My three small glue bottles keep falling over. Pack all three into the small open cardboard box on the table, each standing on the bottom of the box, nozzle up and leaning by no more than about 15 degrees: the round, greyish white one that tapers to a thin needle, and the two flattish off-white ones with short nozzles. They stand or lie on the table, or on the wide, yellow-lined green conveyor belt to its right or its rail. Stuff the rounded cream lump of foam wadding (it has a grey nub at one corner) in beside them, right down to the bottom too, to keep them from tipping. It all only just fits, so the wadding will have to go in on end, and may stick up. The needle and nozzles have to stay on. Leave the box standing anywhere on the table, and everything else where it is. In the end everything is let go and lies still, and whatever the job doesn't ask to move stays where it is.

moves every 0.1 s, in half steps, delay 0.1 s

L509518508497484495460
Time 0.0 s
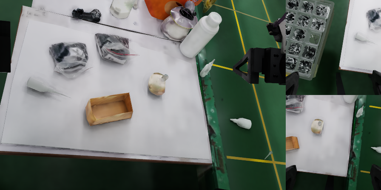C555 R604601343491588546598501518090 L469599318488587548597500523090

L518534515492468488460
L543576534485442483472
L557608546477422480491
L569632557476410486495
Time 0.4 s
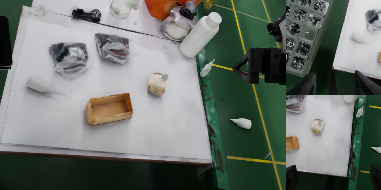C555 R604601343491588546598501518090 L475605321489590542594496534044

L565634558481400495500
L563630558490398509500
L561624557499398518500
L559624557509402528500
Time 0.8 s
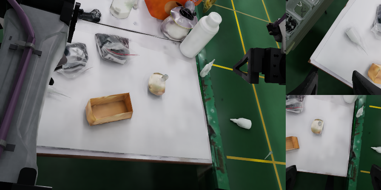C555 R604601343491588546598501518090 L491628332480596522575501566042

L559624557516406535500
L559620559529416542500
L559612561539424543500
L544582550538444539500
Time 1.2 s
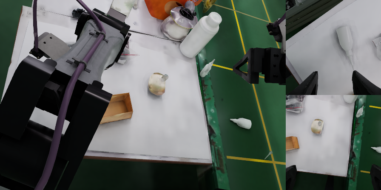C555 R604601343491588546598501518090 L505653341460591512545508589042

L528556537533460532500
L503518521523474522500
L486496510513482517500
L480488501506490513500
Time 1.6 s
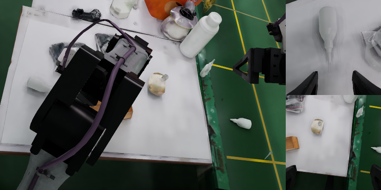C555 R604601343491588546598501518090 L513664347448584516528499596042

L481490495502494514500
L479494490498496514500
L481494491496498513500
L484496489494498511500
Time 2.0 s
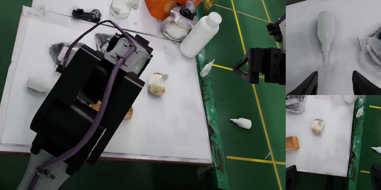C555 R604601343491588546598501518090 L513663348446583518525495597042

L488500490494500509500
L491500490495500505500
L495500493
L499502496
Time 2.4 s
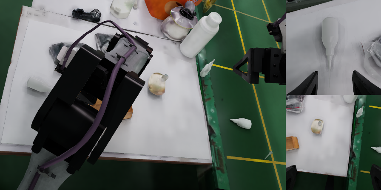C555 R604601343491588546598501518090 L511662347443581516524498597042

hold
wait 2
L492508501
L484514499501502496500
L471530503
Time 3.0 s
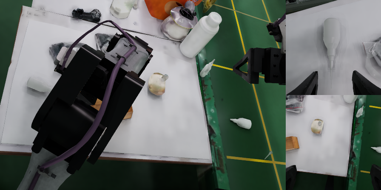C555 R604601343491588546598501518090 L510662346443580515524499597042

L462542508
L469538517505504495500
L475536518507504495500
L485528516505504497500
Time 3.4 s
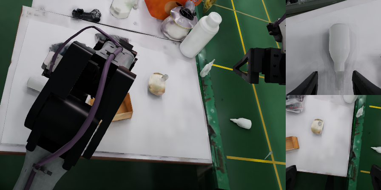C555 R604601343491588546598501518090 L504669346442581513523501597042

L490520512
L496514511
L497510506
L497508504
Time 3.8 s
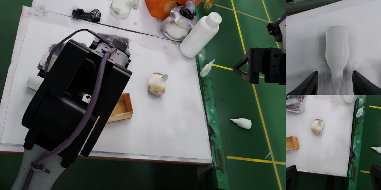C555 R604601343491588546598501518090 L503671347443581515524499597042

L498508502
L498506502
L498506502
L498506502
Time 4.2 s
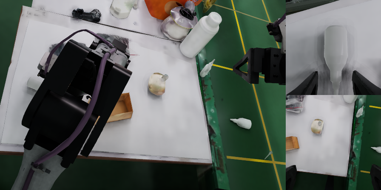C555 R604601343491588546598501518090 L503672347443581515524499597042

hold
hold
hold
hold
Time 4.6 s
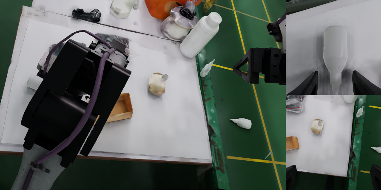C555 R604601343491588546598501518090 L502672347443581516525499597042

hold
L500500498500500500466
L500500498500500500466
L500500498500500500483
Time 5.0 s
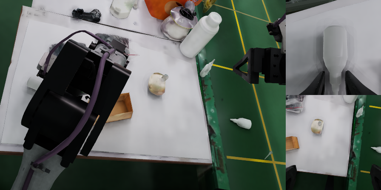C555 R604601343491588546598501518090 L502672347443581516525499597021

L500498500500500500490
L500498500500500500490
L500498500500500500490
L500498498
hold
L501482492496500499490
L502468488494500499490
L519436481483498479490
L538406478475496457490
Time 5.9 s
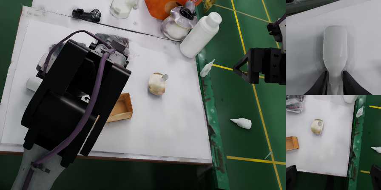C555 R604601343491588546598501518090 L502672346443581513525502597018

L564390483469492430490
L577390475467490411490
L587410464462492400490
L595424455461494396490
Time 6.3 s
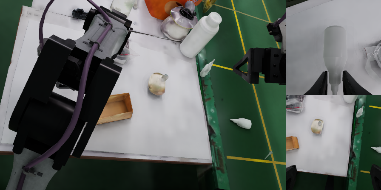C555 R604601343491588546598501518090 L508659347469595502522505597018

L601430456466496391490
L605430465475496388490
L607434470481494385490
L607432480490492383490
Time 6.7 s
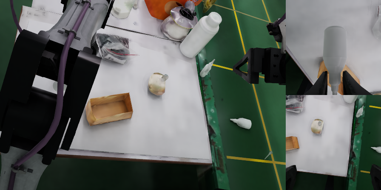C555 R604601343491588546598501518090 L518652343517598486521511597018

L605436481496488384490
L600438483502486385490
L585442492508486406490
L567444501513488425490
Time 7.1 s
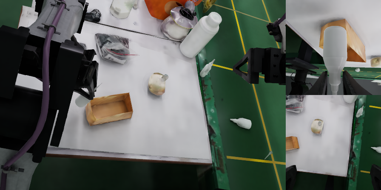C555 R604601343491588546598501518090 L528652337561577480518511598018

L549444512515492450490
L534444516514494464490
L524446516514496476490
L518452513512498480490
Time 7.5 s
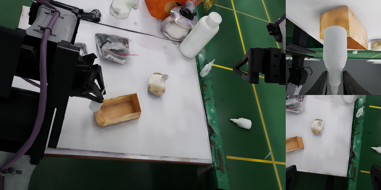C555 R604601343491588546598501518090 L533650337575564483517506598018

L514454511511498484490
L515456509509498483490
L513460508508498487490
L509472508506498489490
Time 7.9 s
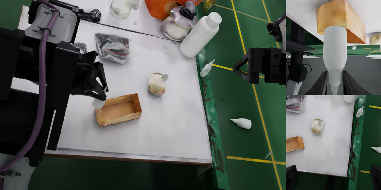C555 R604601343491588546598501518090 L535647338578561485517503599018

L505484505503498494490
L503494505
L501498504
hold
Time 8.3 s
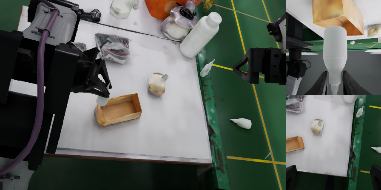C555 R604601343491588546598501518090 L536645338580558487516500599018

hold
hold
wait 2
L506502501
L510502502497498504490
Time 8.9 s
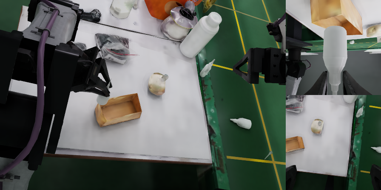C555 R604601343491588546598501518090 L536644338580558487516500599018

L524502500497496506490
L535504500495494507490
L545508496497496508490
L546516494494496509490
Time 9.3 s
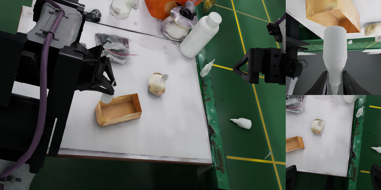C555 R604601343491588546598501518090 L539643340580559489514500599018

L528548493494496509490
L511572496497498508490
L497586495497498508490
L494590499497498508490
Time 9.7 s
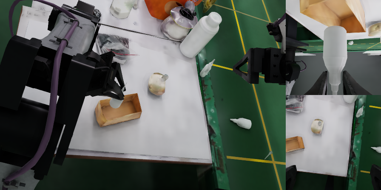C555 R604601343491588546598501518090 L545646338580559489513501599018

L494586497495500507490
L493582493493500507490
L483566493493500507490
L475552494493502507490
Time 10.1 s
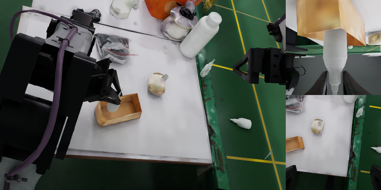C555 R604601343491588546598501518090 L545653339580560490513500599018

L472548495493500507490
L472548495493502507490
L481544493493502507490
L488542490493502507490
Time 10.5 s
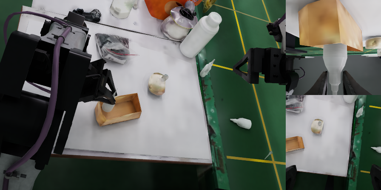C555 R604601343491588546598501518090 L542655340580560490512500599018

L490538490493502507490
L491536490493502507490
L491536490493502507490
L491536490493502507490
L491536490493502507490
L491532490493502505490
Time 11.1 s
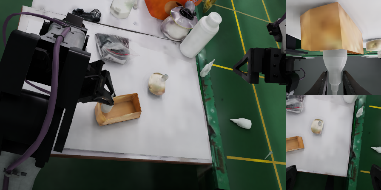C555 R604601343491588546598501518090 L541657339579560490512501599018

L493520491
L495510493
L499504494
L499502494
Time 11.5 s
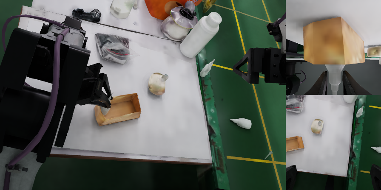C555 R604601343491588546598501518090 L540660339578562488513503599018

L501502494
L501502494
hold
hold
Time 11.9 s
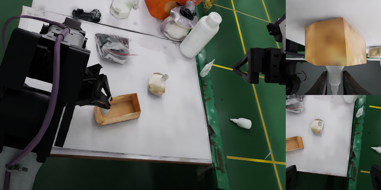C555 R604601343491588546598501518090 L540661338578562488513504599018

hold
hold
R511514506500490490460 L500500500500500500514
R524528512499482482460 L500500498500500500512
R551566521494464464471 L494492497500502500509
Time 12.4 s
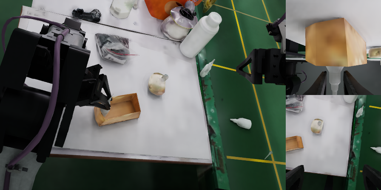C555 R605602343491589546598500519061 L540661338578562488513504599025

R574594529490452450492 L489486496
R589616536483440442500 L465460500506504503500
R593620538480434440500 L442436508515508505500
R596616541477428443500 L414412518542518513500
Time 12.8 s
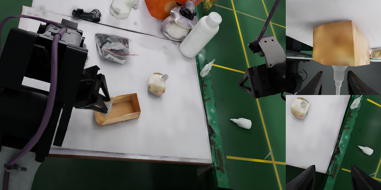C555 R615618344501593535590484540043 L537660337577562486514506599030

R598616541475426445500 L397396519567528524500
R599616539470422450500 L392386512580536532500
R597618537465420453500 L394386512583538537500
R598620533460420459500 L415410512566532532500
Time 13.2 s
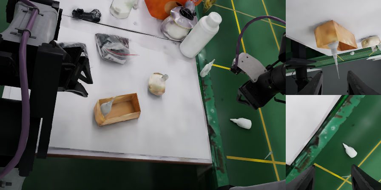C555 R628639349514597522567475570043 L522646340570571498523481595030

R597622529458420462500 L435432511550524527500
R593620524454422470500 L464460508531518518500
R590618519451424475500 L483472507520512512500
R572588516460440483500 L490474509517508509500
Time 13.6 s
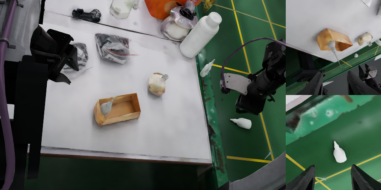C555 R642660352523597506533487593043 L513639341563578506535465587030

R556558518472454487500 L492474511515504507500
R534522512485472491500 L494472513515502505500
R519504505491482494500 L496472513515502505500
R511500498492490497500 L496474511513502504500
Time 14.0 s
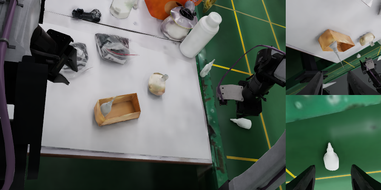C555 R650670355528596499513497599043 L512638340561579506537465586030

R507502493492494499500 L496480510510500502500
R505502493492498501500 L499492506
R505502493494498501500
R504504490494500501500 L500504502
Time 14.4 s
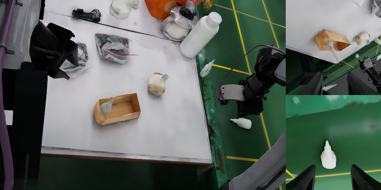C555 R650670356529596500510497599043 L512635342560579509538461584030

R500506486494500501500
R498506489494500501500
R497504493
R499502496
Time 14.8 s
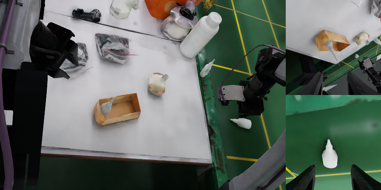C555 R651670355529596497510500600043 L512635342560579510538460583030

hold
hold
L500504498
L500502498
L500504498
L500502498
L500502498
L500502498
hold
L502502498
L502502498
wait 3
R506506501502500500500
R510512500504500499500
R519530497
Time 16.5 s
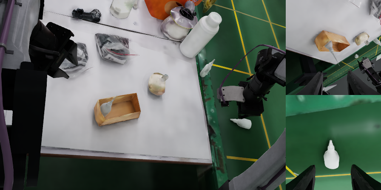C555 R651670354529596497510500600043 L512635342560579510538460583030

R522550492504498499500
R518564489
R514570490
R511560496500498502500
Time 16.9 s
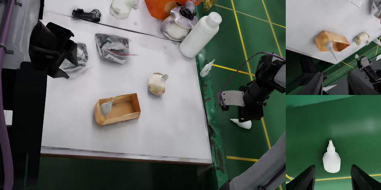C555 R655676353530595498510499599043 L512635342560579510538460584030

R509550497
R507538497
R501530494
R497522493
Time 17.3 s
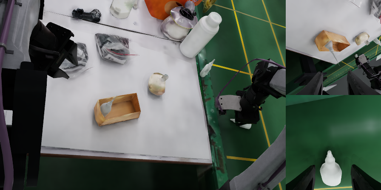C555 R657682353530595498510499599043 L512635342560579510538460584030

R493518491
R493518491
R492518488
R494518489
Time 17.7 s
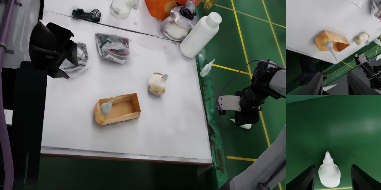C555 R657683354531595499510498600043 L512635342561579510538460584030

R493514491
R495510495
R498504500
hold
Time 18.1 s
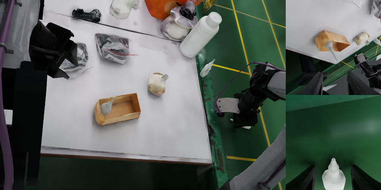C555 R656684352530595498509499600043 L512635342561579510538460584030

hold
hold
hold
R498500500500500500465
R500500500498500500465
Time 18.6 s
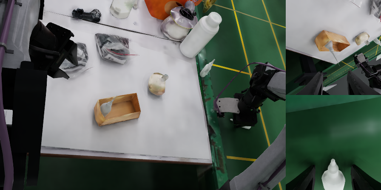C555 R656685352530596498509499600034 L512635342561579510538460584030

R500500500498500500483
R500498500500500500493
R500498500500500500493
R500498500500500500493
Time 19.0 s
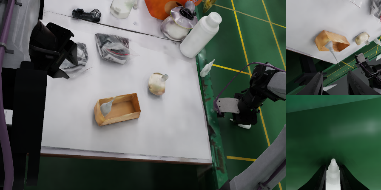C555 R656685352529596498509499600016 L512635342561579510538460584030

R498500498
R498500498498500502490
R498484498498502502490
R500470500500502500490
R475440502517510497490
R454412506534516492490
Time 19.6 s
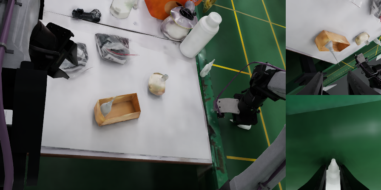C555 R656684351529596496510501600016 L512635342561579510538460584030

R411398501560526492490
R377398507582530494490
R355414504592534506490
R353422505596536519490
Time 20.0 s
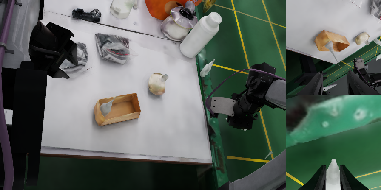C555 R640673345532594514517480596016 L512635342561579510538460584030

R358422512597538535490
R358418514597538547490
R356418512591534560490
R355418508585532571490
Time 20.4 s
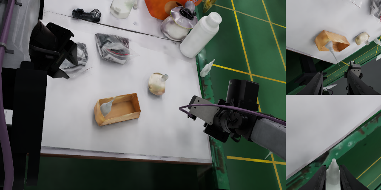C555 R616665340523585548532447579016 L512635342561579510538460584030

R355418506577528584490
R355418504570524591490
R358414502560520600490
R362410503551516606490
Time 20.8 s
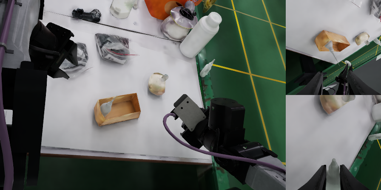C555 R591657337498570571556441559016 L512635342561579510538460584030

R366402501542514613490
R364396501537510616490
R367396497527504616490
R371396496521500615490
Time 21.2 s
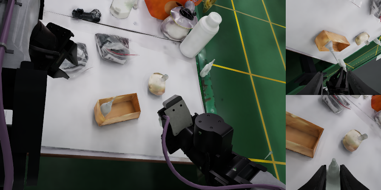C555 R570650332469553579577465554016 L512635342561579510538460584030

R400410501514500596490
R423420501511500577490
R454424506515502557490
R468424509517502545490
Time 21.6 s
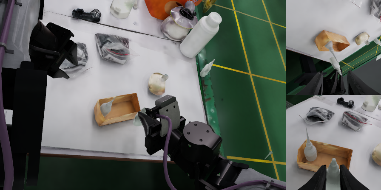C555 R557648330453542578583491555016 L512635342561579510538460584030

R482436509515502533490
R485444506514502527490
R487450504512500522490
R487452504512500522490
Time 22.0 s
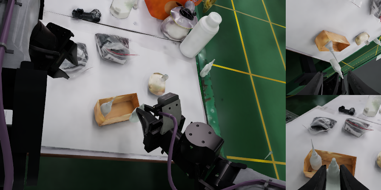C555 R555645331450537579584497554016 L512635342561579510538460584030

R491456505511500520490
R491464505509500516490
R493474503507500509490
R496488501
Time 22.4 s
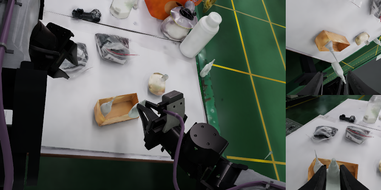C555 R554640331448530580584502554016 L512635342561579510538460584030

R500496500
hold
hold
hold
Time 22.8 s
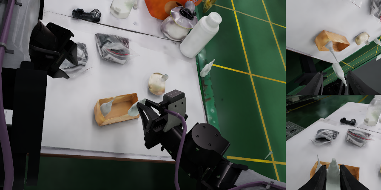C555 R553638331447528580584502554016 L512635342561579510538460584030

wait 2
R497502506500500500490
R492500511
R484506522
R477508529
R469502537506500503490
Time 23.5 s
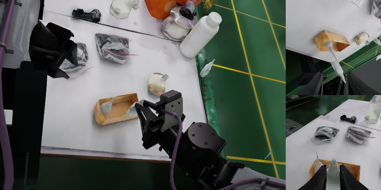C555 R553642332448531580584501554016 L512635342561579510538460584030

R466490543509500506490
R466488543512500510490
R469494539512500512490
R477516529512500510490
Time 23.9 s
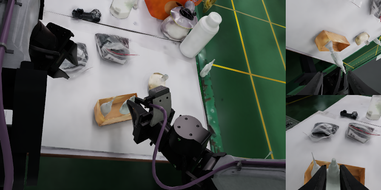C555 R549647336449533580585500553016 L512635342561579510538460584030

R482528521510500510490
R489530516510500510490
R494530509507500505490
R495516503509500508490
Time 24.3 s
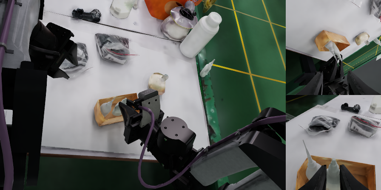C555 R547657339450534580585500553016 L512635342561579510538460584030

R492506501507500505490
R489502492505500505490
R486498487
R485500483
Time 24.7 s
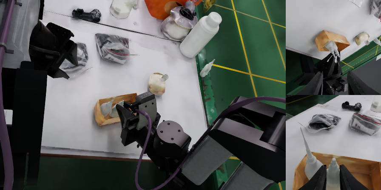C555 R546659338449531580584501554016 L512635342561579510538460584030

R486504485
R488508486
R488510488
R493512495
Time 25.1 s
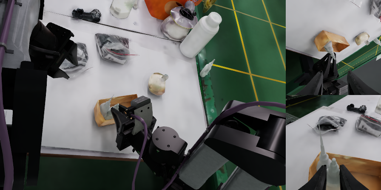C555 R543658335447530580584501555016 L512635342561579510538460584030

R498514500
R501514504
R501510504
R499506504
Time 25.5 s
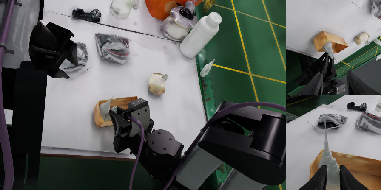C555 R542660334449530580584500554016 L512635342561579510538460584030

R500504502
R500504502
R500504502
R500504502
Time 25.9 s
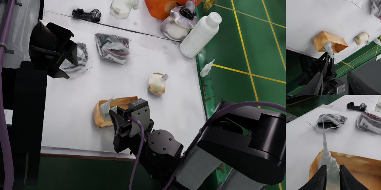C555 R542660334449530580585501553016 L512635342561579510538460584030

R500504502
hold
hold
R500504498
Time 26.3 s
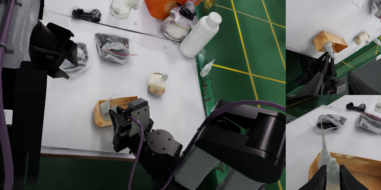C555 R542660334449530581585501553016 L512635342561579510538460584030

R500504498
hold
hold
R500504498
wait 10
R500504500498498498516
R502504500498498498516
R510506491497500495512
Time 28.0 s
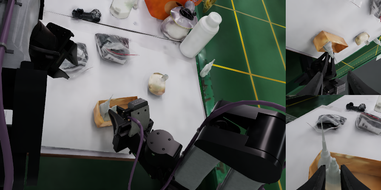C555 R542660334449530581585501553024 L512635342561579510538460584030

R517502487497502493500
R539488464491502490500
R556468447488504490500
R591464481476512496500
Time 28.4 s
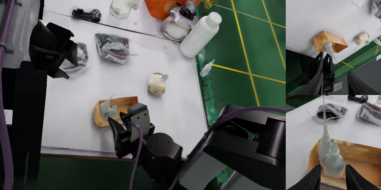C555 R545661330450536578584499555030 L512635342561579510538460584030

R622488523464520498500
R652526563449534501500
R652550563442534508500
R628550558432540519500
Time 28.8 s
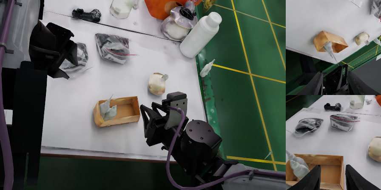C555 R565651338462540583592510537030 L512635342561579510538460584030

R609526563432546531500
R592500568437554538500
R590500566436560540500
R582508555436564540500
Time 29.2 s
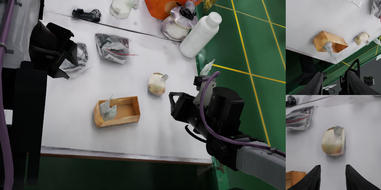C555 R587654353480562576595530501030 L512635342561579510538460584030

R581510550438570540500
R575508545442574541500
R575504545445578539500
R574500543447582540500
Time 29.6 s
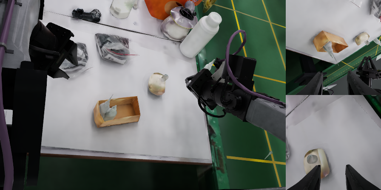C555 R600654365491579561581541458030 L512635342561579510538460584030

R572498541449584538500
R569498534451586538500
R566500530449586538500
R563500525449588538500
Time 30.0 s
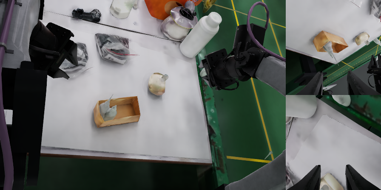C555 R611653377496590544548540422030 L512635342561579510538460584030

R559500522449590538500
R554498515449590538500
R551498511449592538500
R547496510451590536500
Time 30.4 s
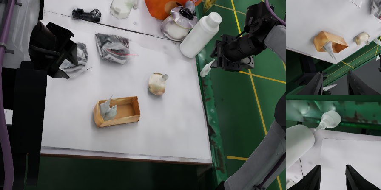C555 R621653387495596527503527404030 L512635342561579510538460584030

R545496510451588536500
R534498504460570530500
R527500498470554523500
R511502473475532516500
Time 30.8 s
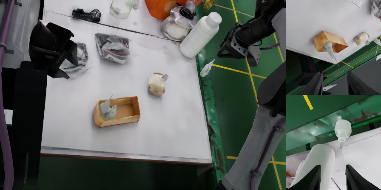C555 R629652397489598518462512408030 L512635342561579510538460584030

R503500468480518511500
R502500466485510507500
R506500477489506504500
R507500483491504503500
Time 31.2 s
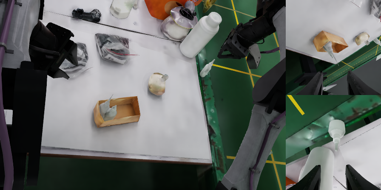C555 R629652395485598513453504412030 L512635342561579510538460584030

R509500485493502503500
R508502487494502501500
R506504489
R503502494
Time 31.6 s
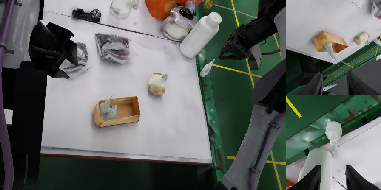C555 R630652394485598510452502412030 L512635342561579510538460584030

hold
hold
hold
hold
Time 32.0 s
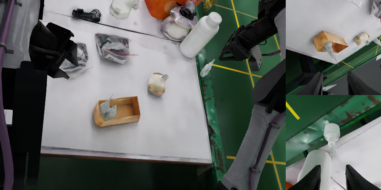C555 R630652393484598509452500413030 L512635342561579510538460584030

R503508507502502500512
R505518509504504501512
R506538511504506501507
R508556512504508501500
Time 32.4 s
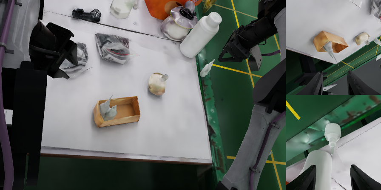C555 R630654393484598509451500413041 L512635342561579510538460584030

R506554513506508501500
R501548518508506499500
R499536520508504499500
R497528518508502499500
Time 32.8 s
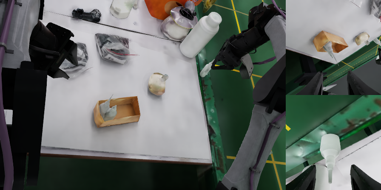C555 R630664393484598507449498414042 L512635342561579510538460584030

R496520513506500499500
R493522505
R493514503
R495510503
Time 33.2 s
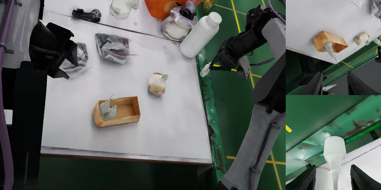C555 R631667394484598509448500414042 L512635342561579510538460584030

R497502504
R497500504
R495500503
R495500503
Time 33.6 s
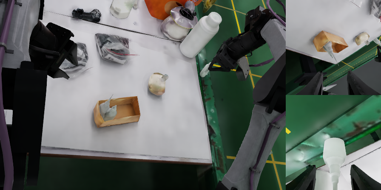C555 R631668394484598509448500414042 L512635342561579510538460584030

hold
hold
R498496500
R498494502
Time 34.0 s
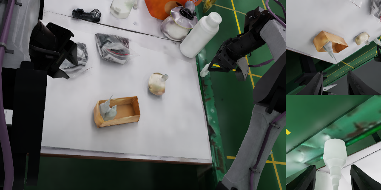C555 R631669394484598510448500415042 L512635342561579510538460584030

R498494502
R498492502
R498492502
R498492502
R498492502
R498492502
R498494502
R500494502
R500494500
R500494500
R500494500
R500494500
R500496500
hold
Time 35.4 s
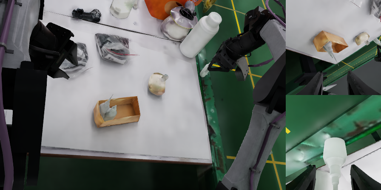C555 R630668394484598510448501415042 L512635342561579510538460584030

hold
hold
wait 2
R500500500500500502466
R502500500500500500466
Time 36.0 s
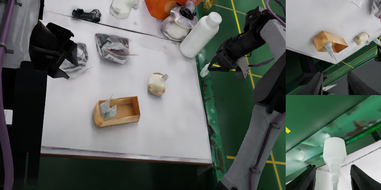C555 R630668394484598510448500415033 L512635342561579510538460584030

R502500500500500500483
R502500500500500500493
R502500500500500500493
R502500500500500500493
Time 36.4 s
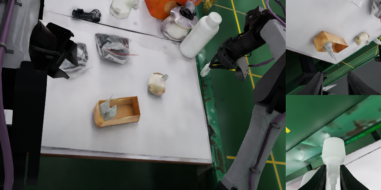C555 R630668394484598510448500415016 L512635342561579510538460584030

R500500498
R500500498498500500490
R499486494496500501490
R498470489
R489428484496494501490
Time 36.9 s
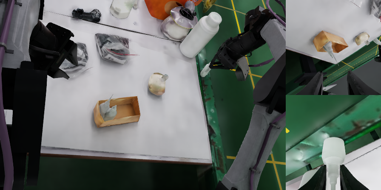C555 R630667394484598509448500415016 L512635342561579510538460584030

R480396476496488501490
R453368464500474502490
R428360447502460502490
R396384421499444504490
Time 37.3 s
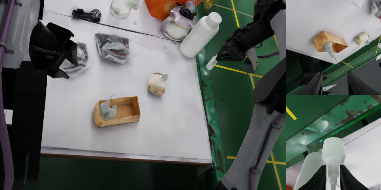C555 R627653392484598509453501412016 L512635342561579510538460584030

R377412410501434504490
R369452398497428504490
R367476398497424504490
R370492405499424506490
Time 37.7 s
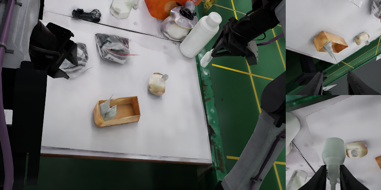C555 R608637378480598504483501401016 L512635342561579510538460584030

R372500409501424506490
R373504413505424507490
R371506415507424507490
R371512415505426509490
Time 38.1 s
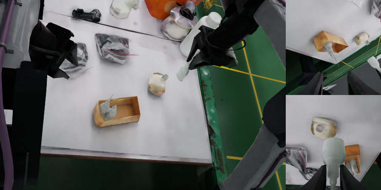C555 R585636362478597494523499403016 L512635342561579510538460584030

R371516415505426509490
R372524415503430509490
R375528414503432509490
R402526434503446509490
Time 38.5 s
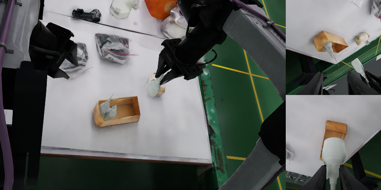C555 R563638346479597485558500419016 L512635342561579510538460584030

R429522453501460508490
R465514482501478506490
R487510496501490504490
R496510501
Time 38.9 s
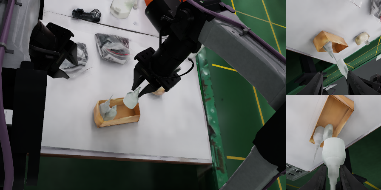C555 R551640338480596481574502433016 L512635342561579510538460584030

R500510502
R498508502
R500508502
R500508500
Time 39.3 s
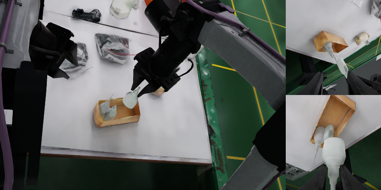C555 R551641338480596482574503433016 L512635342561579510538460584030

R500506500
R498504500
hold
hold
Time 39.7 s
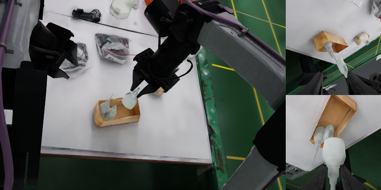C555 R551641338479596481575503434016 L512635342561579510538460584030

hold
R502506502500490498490
R501512506502482498490
R500522512506466499490
R501532518508456499490
R498552522509456497490
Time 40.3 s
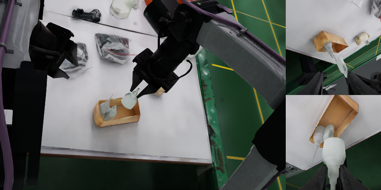C555 R551642338480596480581505441016 L512635342561579510538460584030

R496564526509462497490
R497576520507474497490
R498584512505486497490
R501576504503492496490
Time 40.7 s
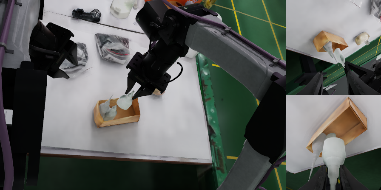C555 R550651341482596480589507455016 L512635342561579510538460584030

R499560506503496496490
R490542509
R485532507
R479524503
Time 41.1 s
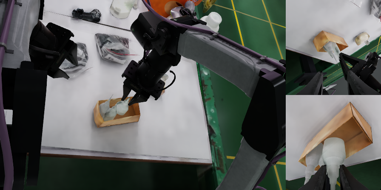C555 R550658341482596480590508457016 L512635342561579510538460584030

R478520500499500494490
R477518502499502494490
R477514506499502494490
R482512509
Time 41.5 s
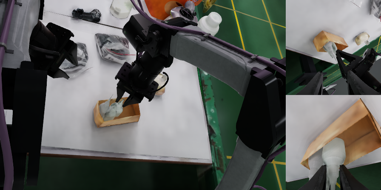C555 R546660340483596479591507459016 L512635342561579510538461584030

R488512508
R495512505
R497510506
R497508506
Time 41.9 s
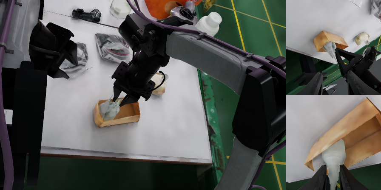C555 R545661340483596479591507459016 L512635342561579510538461584030

R497510504
R497508504
R500504502
hold
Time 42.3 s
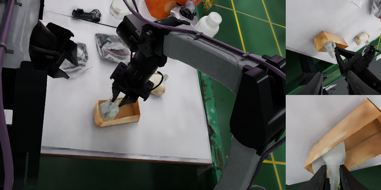C555 R545662341485597479591505458016 L512635342561579510538461584030

hold
hold
R500500500500500500515
R500500500500500500515
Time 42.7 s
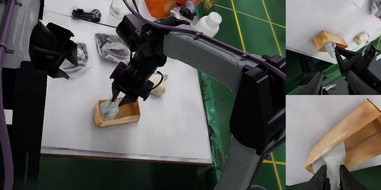C555 R545662341485597479590505458016 L512635342561579510538461584030

R504490501500500500512
R506480499498498498500
R514450513508494499500
R524424524518490499500
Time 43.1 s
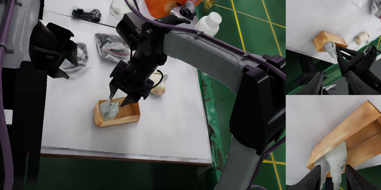C555 R544661342485597480591506458029 L512635342561579510538461584030

R556446542547476498500
R584466557576466497500
R611488564593462490500
R616500579605462481500
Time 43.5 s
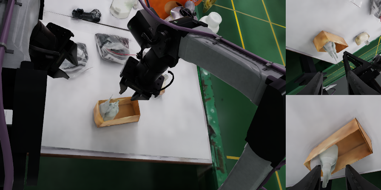C555 R552656344488599498595510469029 L512635342561579510538461584030

R610506590606466474500
R608504594607470470500
R586498580586480472500
R566490564569488477500
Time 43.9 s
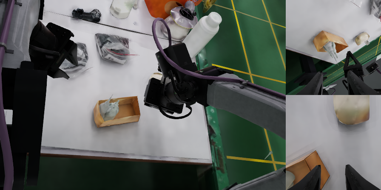C555 R572663348499593536599505489029 L512635342561579510538461584030

R531474558549492488500
R515468545535496496500
R506466538526498500500
R506470525520500501500
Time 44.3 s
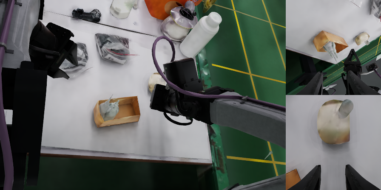C555 R577664353504585552600499494029 L512635342561579510538461584030

R507476515514500502500
R510480512512500502500
R509484510510500502500
R503492507506500501500
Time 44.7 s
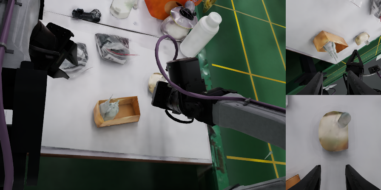C555 R578661355503582557600500494029 L512635342561579510538461584030

hold
hold
hold
hold
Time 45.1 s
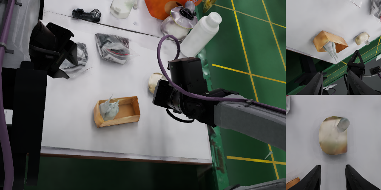C555 R578661356503581559600500494029 L512635342561579510538461584030

hold
R500502498500500500531
R500500498500500500531
R499506504498500500516
R498512512
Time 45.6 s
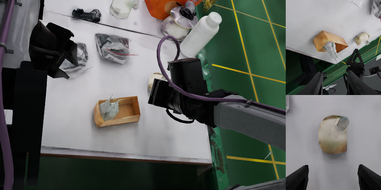C555 R578661356503581559600500494060 L512635342561579510538461584030

R498528524498502500500
R496542536496502497500
R495548542
R492540547
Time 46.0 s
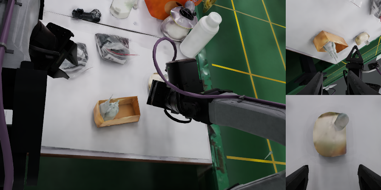C555 R579666357505583556600498493060 L512635342561579510538461584030

R493528543
R491524539
R489516531
R488514524501498504500
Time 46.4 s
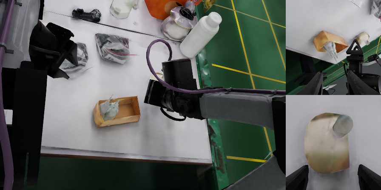C555 R580672361507582556600497492060 L512635342561579510538461584030

R488506520
R489504516
R488504512
R488506510
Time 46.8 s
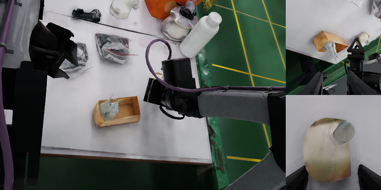C555 R580673363507582557600497492060 L512635342561579510538461584030

R488506508
R488506508
R491506507
R493502503
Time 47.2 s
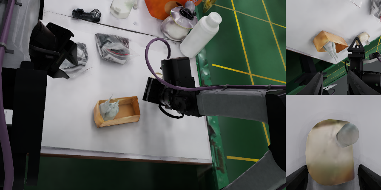C555 R579673364506582557600498492060 L512635342561579510538461584030

R496502501
hold
hold
hold
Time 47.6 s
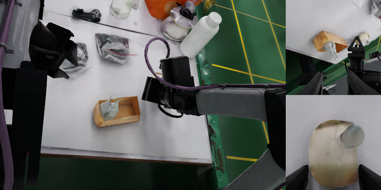C555 R578674364505582556600499493060 L512635342561579510538461584030

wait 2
R500500500500500500470
R500500500500500500470
R500500500500500498484
R500500500500500500493
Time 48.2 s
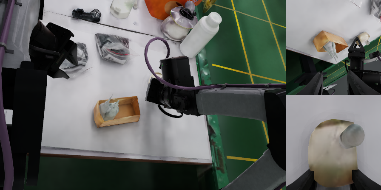C555 R578674364505582556600499493037 L512635342561579510538461584030

R500500500500500500494
R500500500500500498494
R502500498500500498504
hold
R503490492496500499500
R504480487492500499500
R492450474482504511500
R484420463471510526500
R467406454458520546500
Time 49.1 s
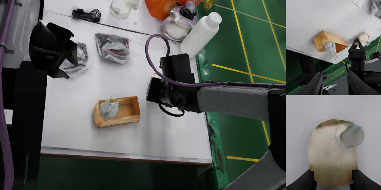C555 R578671363504585553600500493037 L512635342561579510538461584030

R460414440445528558500
R459440422431534561500
R459458408422536562500
R457462407419538561500
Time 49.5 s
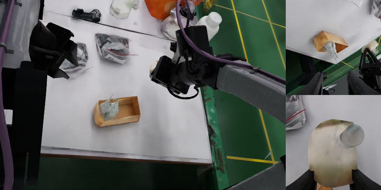C555 R571655362485591538595524479037 L512635342561579510538461584030

R456462413417540559500
R453468417415542556500
R451472417414542554500
R451470419412544552500
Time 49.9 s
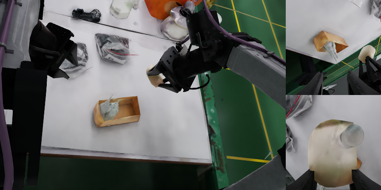C555 R565649356464592513580538453037 L512635342561579510538461584030

R452466425412546550500
R453466431411546548500
R453466433411546548500
R454470437411544546500
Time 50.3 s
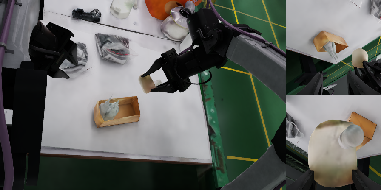C555 R559646349444582491558532426037 L512635342561579510538461584030

R456470440412544542500
R466478448427534534500
R476484451439526526500
R487490459455516517500
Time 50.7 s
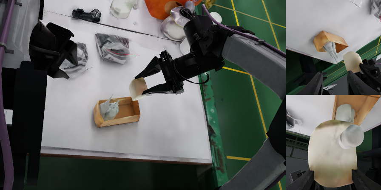C555 R554644344428566480539515409037 L512635342561579510538461584030

R493492468466512510500
R497494471474508508500
R501496472477506506500
R500496474479504505500
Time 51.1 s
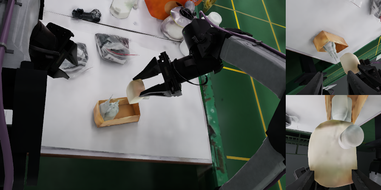C555 R552644343424561477535509407037 L512635342561579510538461584030

R500494476481504505500
R502496478483502503500
R501498482487502502500
R502498490492502501500
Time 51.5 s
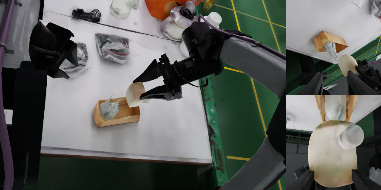C555 R552643341423558475534504406037 L512635342561579510538461584030

R501500494
hold
hold
hold
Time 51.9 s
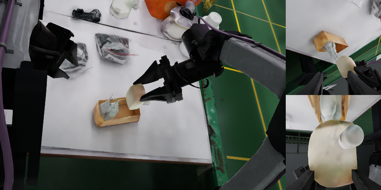C555 R552643339422557473533501406037 L512635342561579510538461584030

hold
R499508504
R501514506504500501500
R501530508
R500542512
R498548514
R496546513
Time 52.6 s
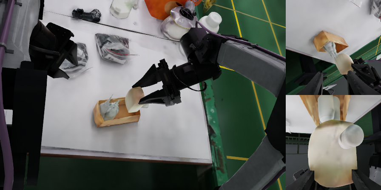C555 R553647339423557473532499405037 L512635342561579510538461584030

R496544513508500501500
R496542513508500501500
R494544513506500501500
R494544511506498501500
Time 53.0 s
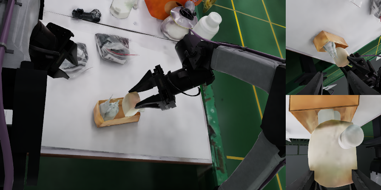C555 R553654339423557473532499405037 L512635342561579510538461584030

R494544511506498501500
R494542509506498501500
R495534507506498501500
R495526505506498501500
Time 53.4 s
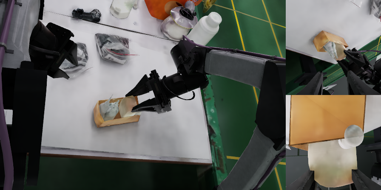C555 R553660340423557473532498405037 L512635342561579510538461584030

R495516505506498501500
R495510505506498501500
R495508505
R495506503
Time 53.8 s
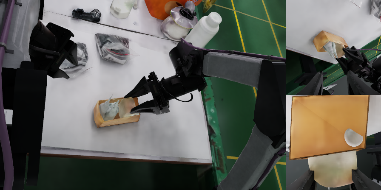C555 R553662340422557473532499405037 L512635342561579510538461584030

R495506503
R495506503
R497506504
R498504502
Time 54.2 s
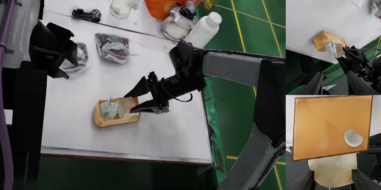C555 R552663340422557474532500405037 L512635342561579510538461584030

hold
hold
hold
hold
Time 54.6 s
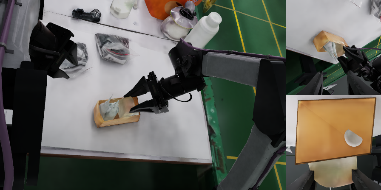C555 R552663341422557474532501405037 L512635342561579510538461584030

hold
R500500498500500500522
R500500498500500500522
R507494497498498500514
R513486496
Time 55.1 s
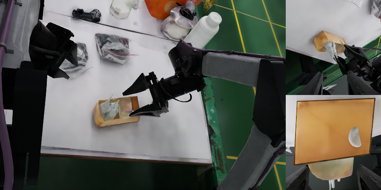C555 R552663340422557474532501405058 L512635342561579510538461584030

R534462506506494499500
R552440515515490496500
R566424530542480491500
R570420530566470485500
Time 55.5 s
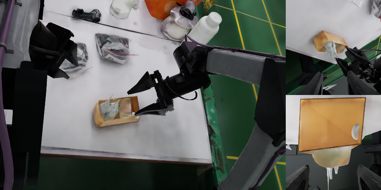C555 R556660342423558473534503406058 L512635342561579510538461584030

R569414524579460479500
R569416524583456476500
R570420528582456473500
R572426529578456469500
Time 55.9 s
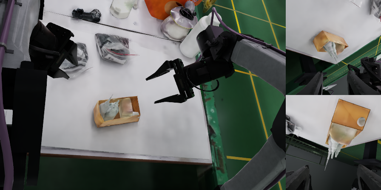C555 R565648347431570485550532419058 L512635342561579510538461584030

R559438524564466472500
R545448520550474478500
R531464511533484485500
R523474510520490489500
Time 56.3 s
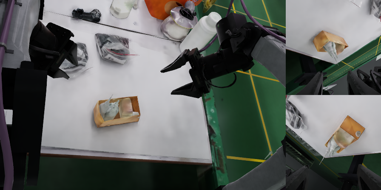C555 R572640350439579496564546439058 L512635342561579510538461584030

R517478509515496493500
R514478511513498494500
R512478512513500494500
R512478512513500494500
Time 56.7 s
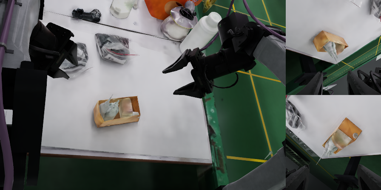C555 R573639350441581496567547442058 L512635342561579510538461584030

R510478510511500496500
R507484507509500497500
R504494503
hold
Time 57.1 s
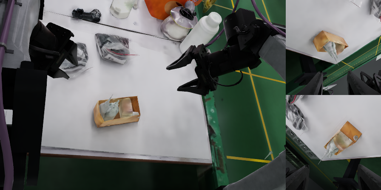C555 R574636351442582501568548445058 L512635342561579510538461584030

hold
hold
hold
hold
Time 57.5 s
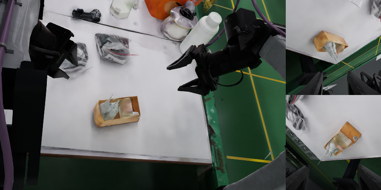C555 R574636351443582501568548445058 L512635342561579510538461584030

hold
hold
hold
hold
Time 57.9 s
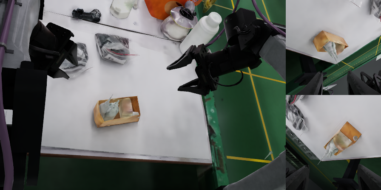C555 R574636351443582501568548445058 L512635342561579510538461584030

hold
hold
hold
hold
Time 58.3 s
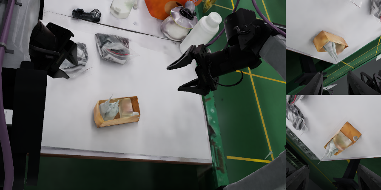C555 R574636351443582501568548445058 L512635342561579510538461584030

done
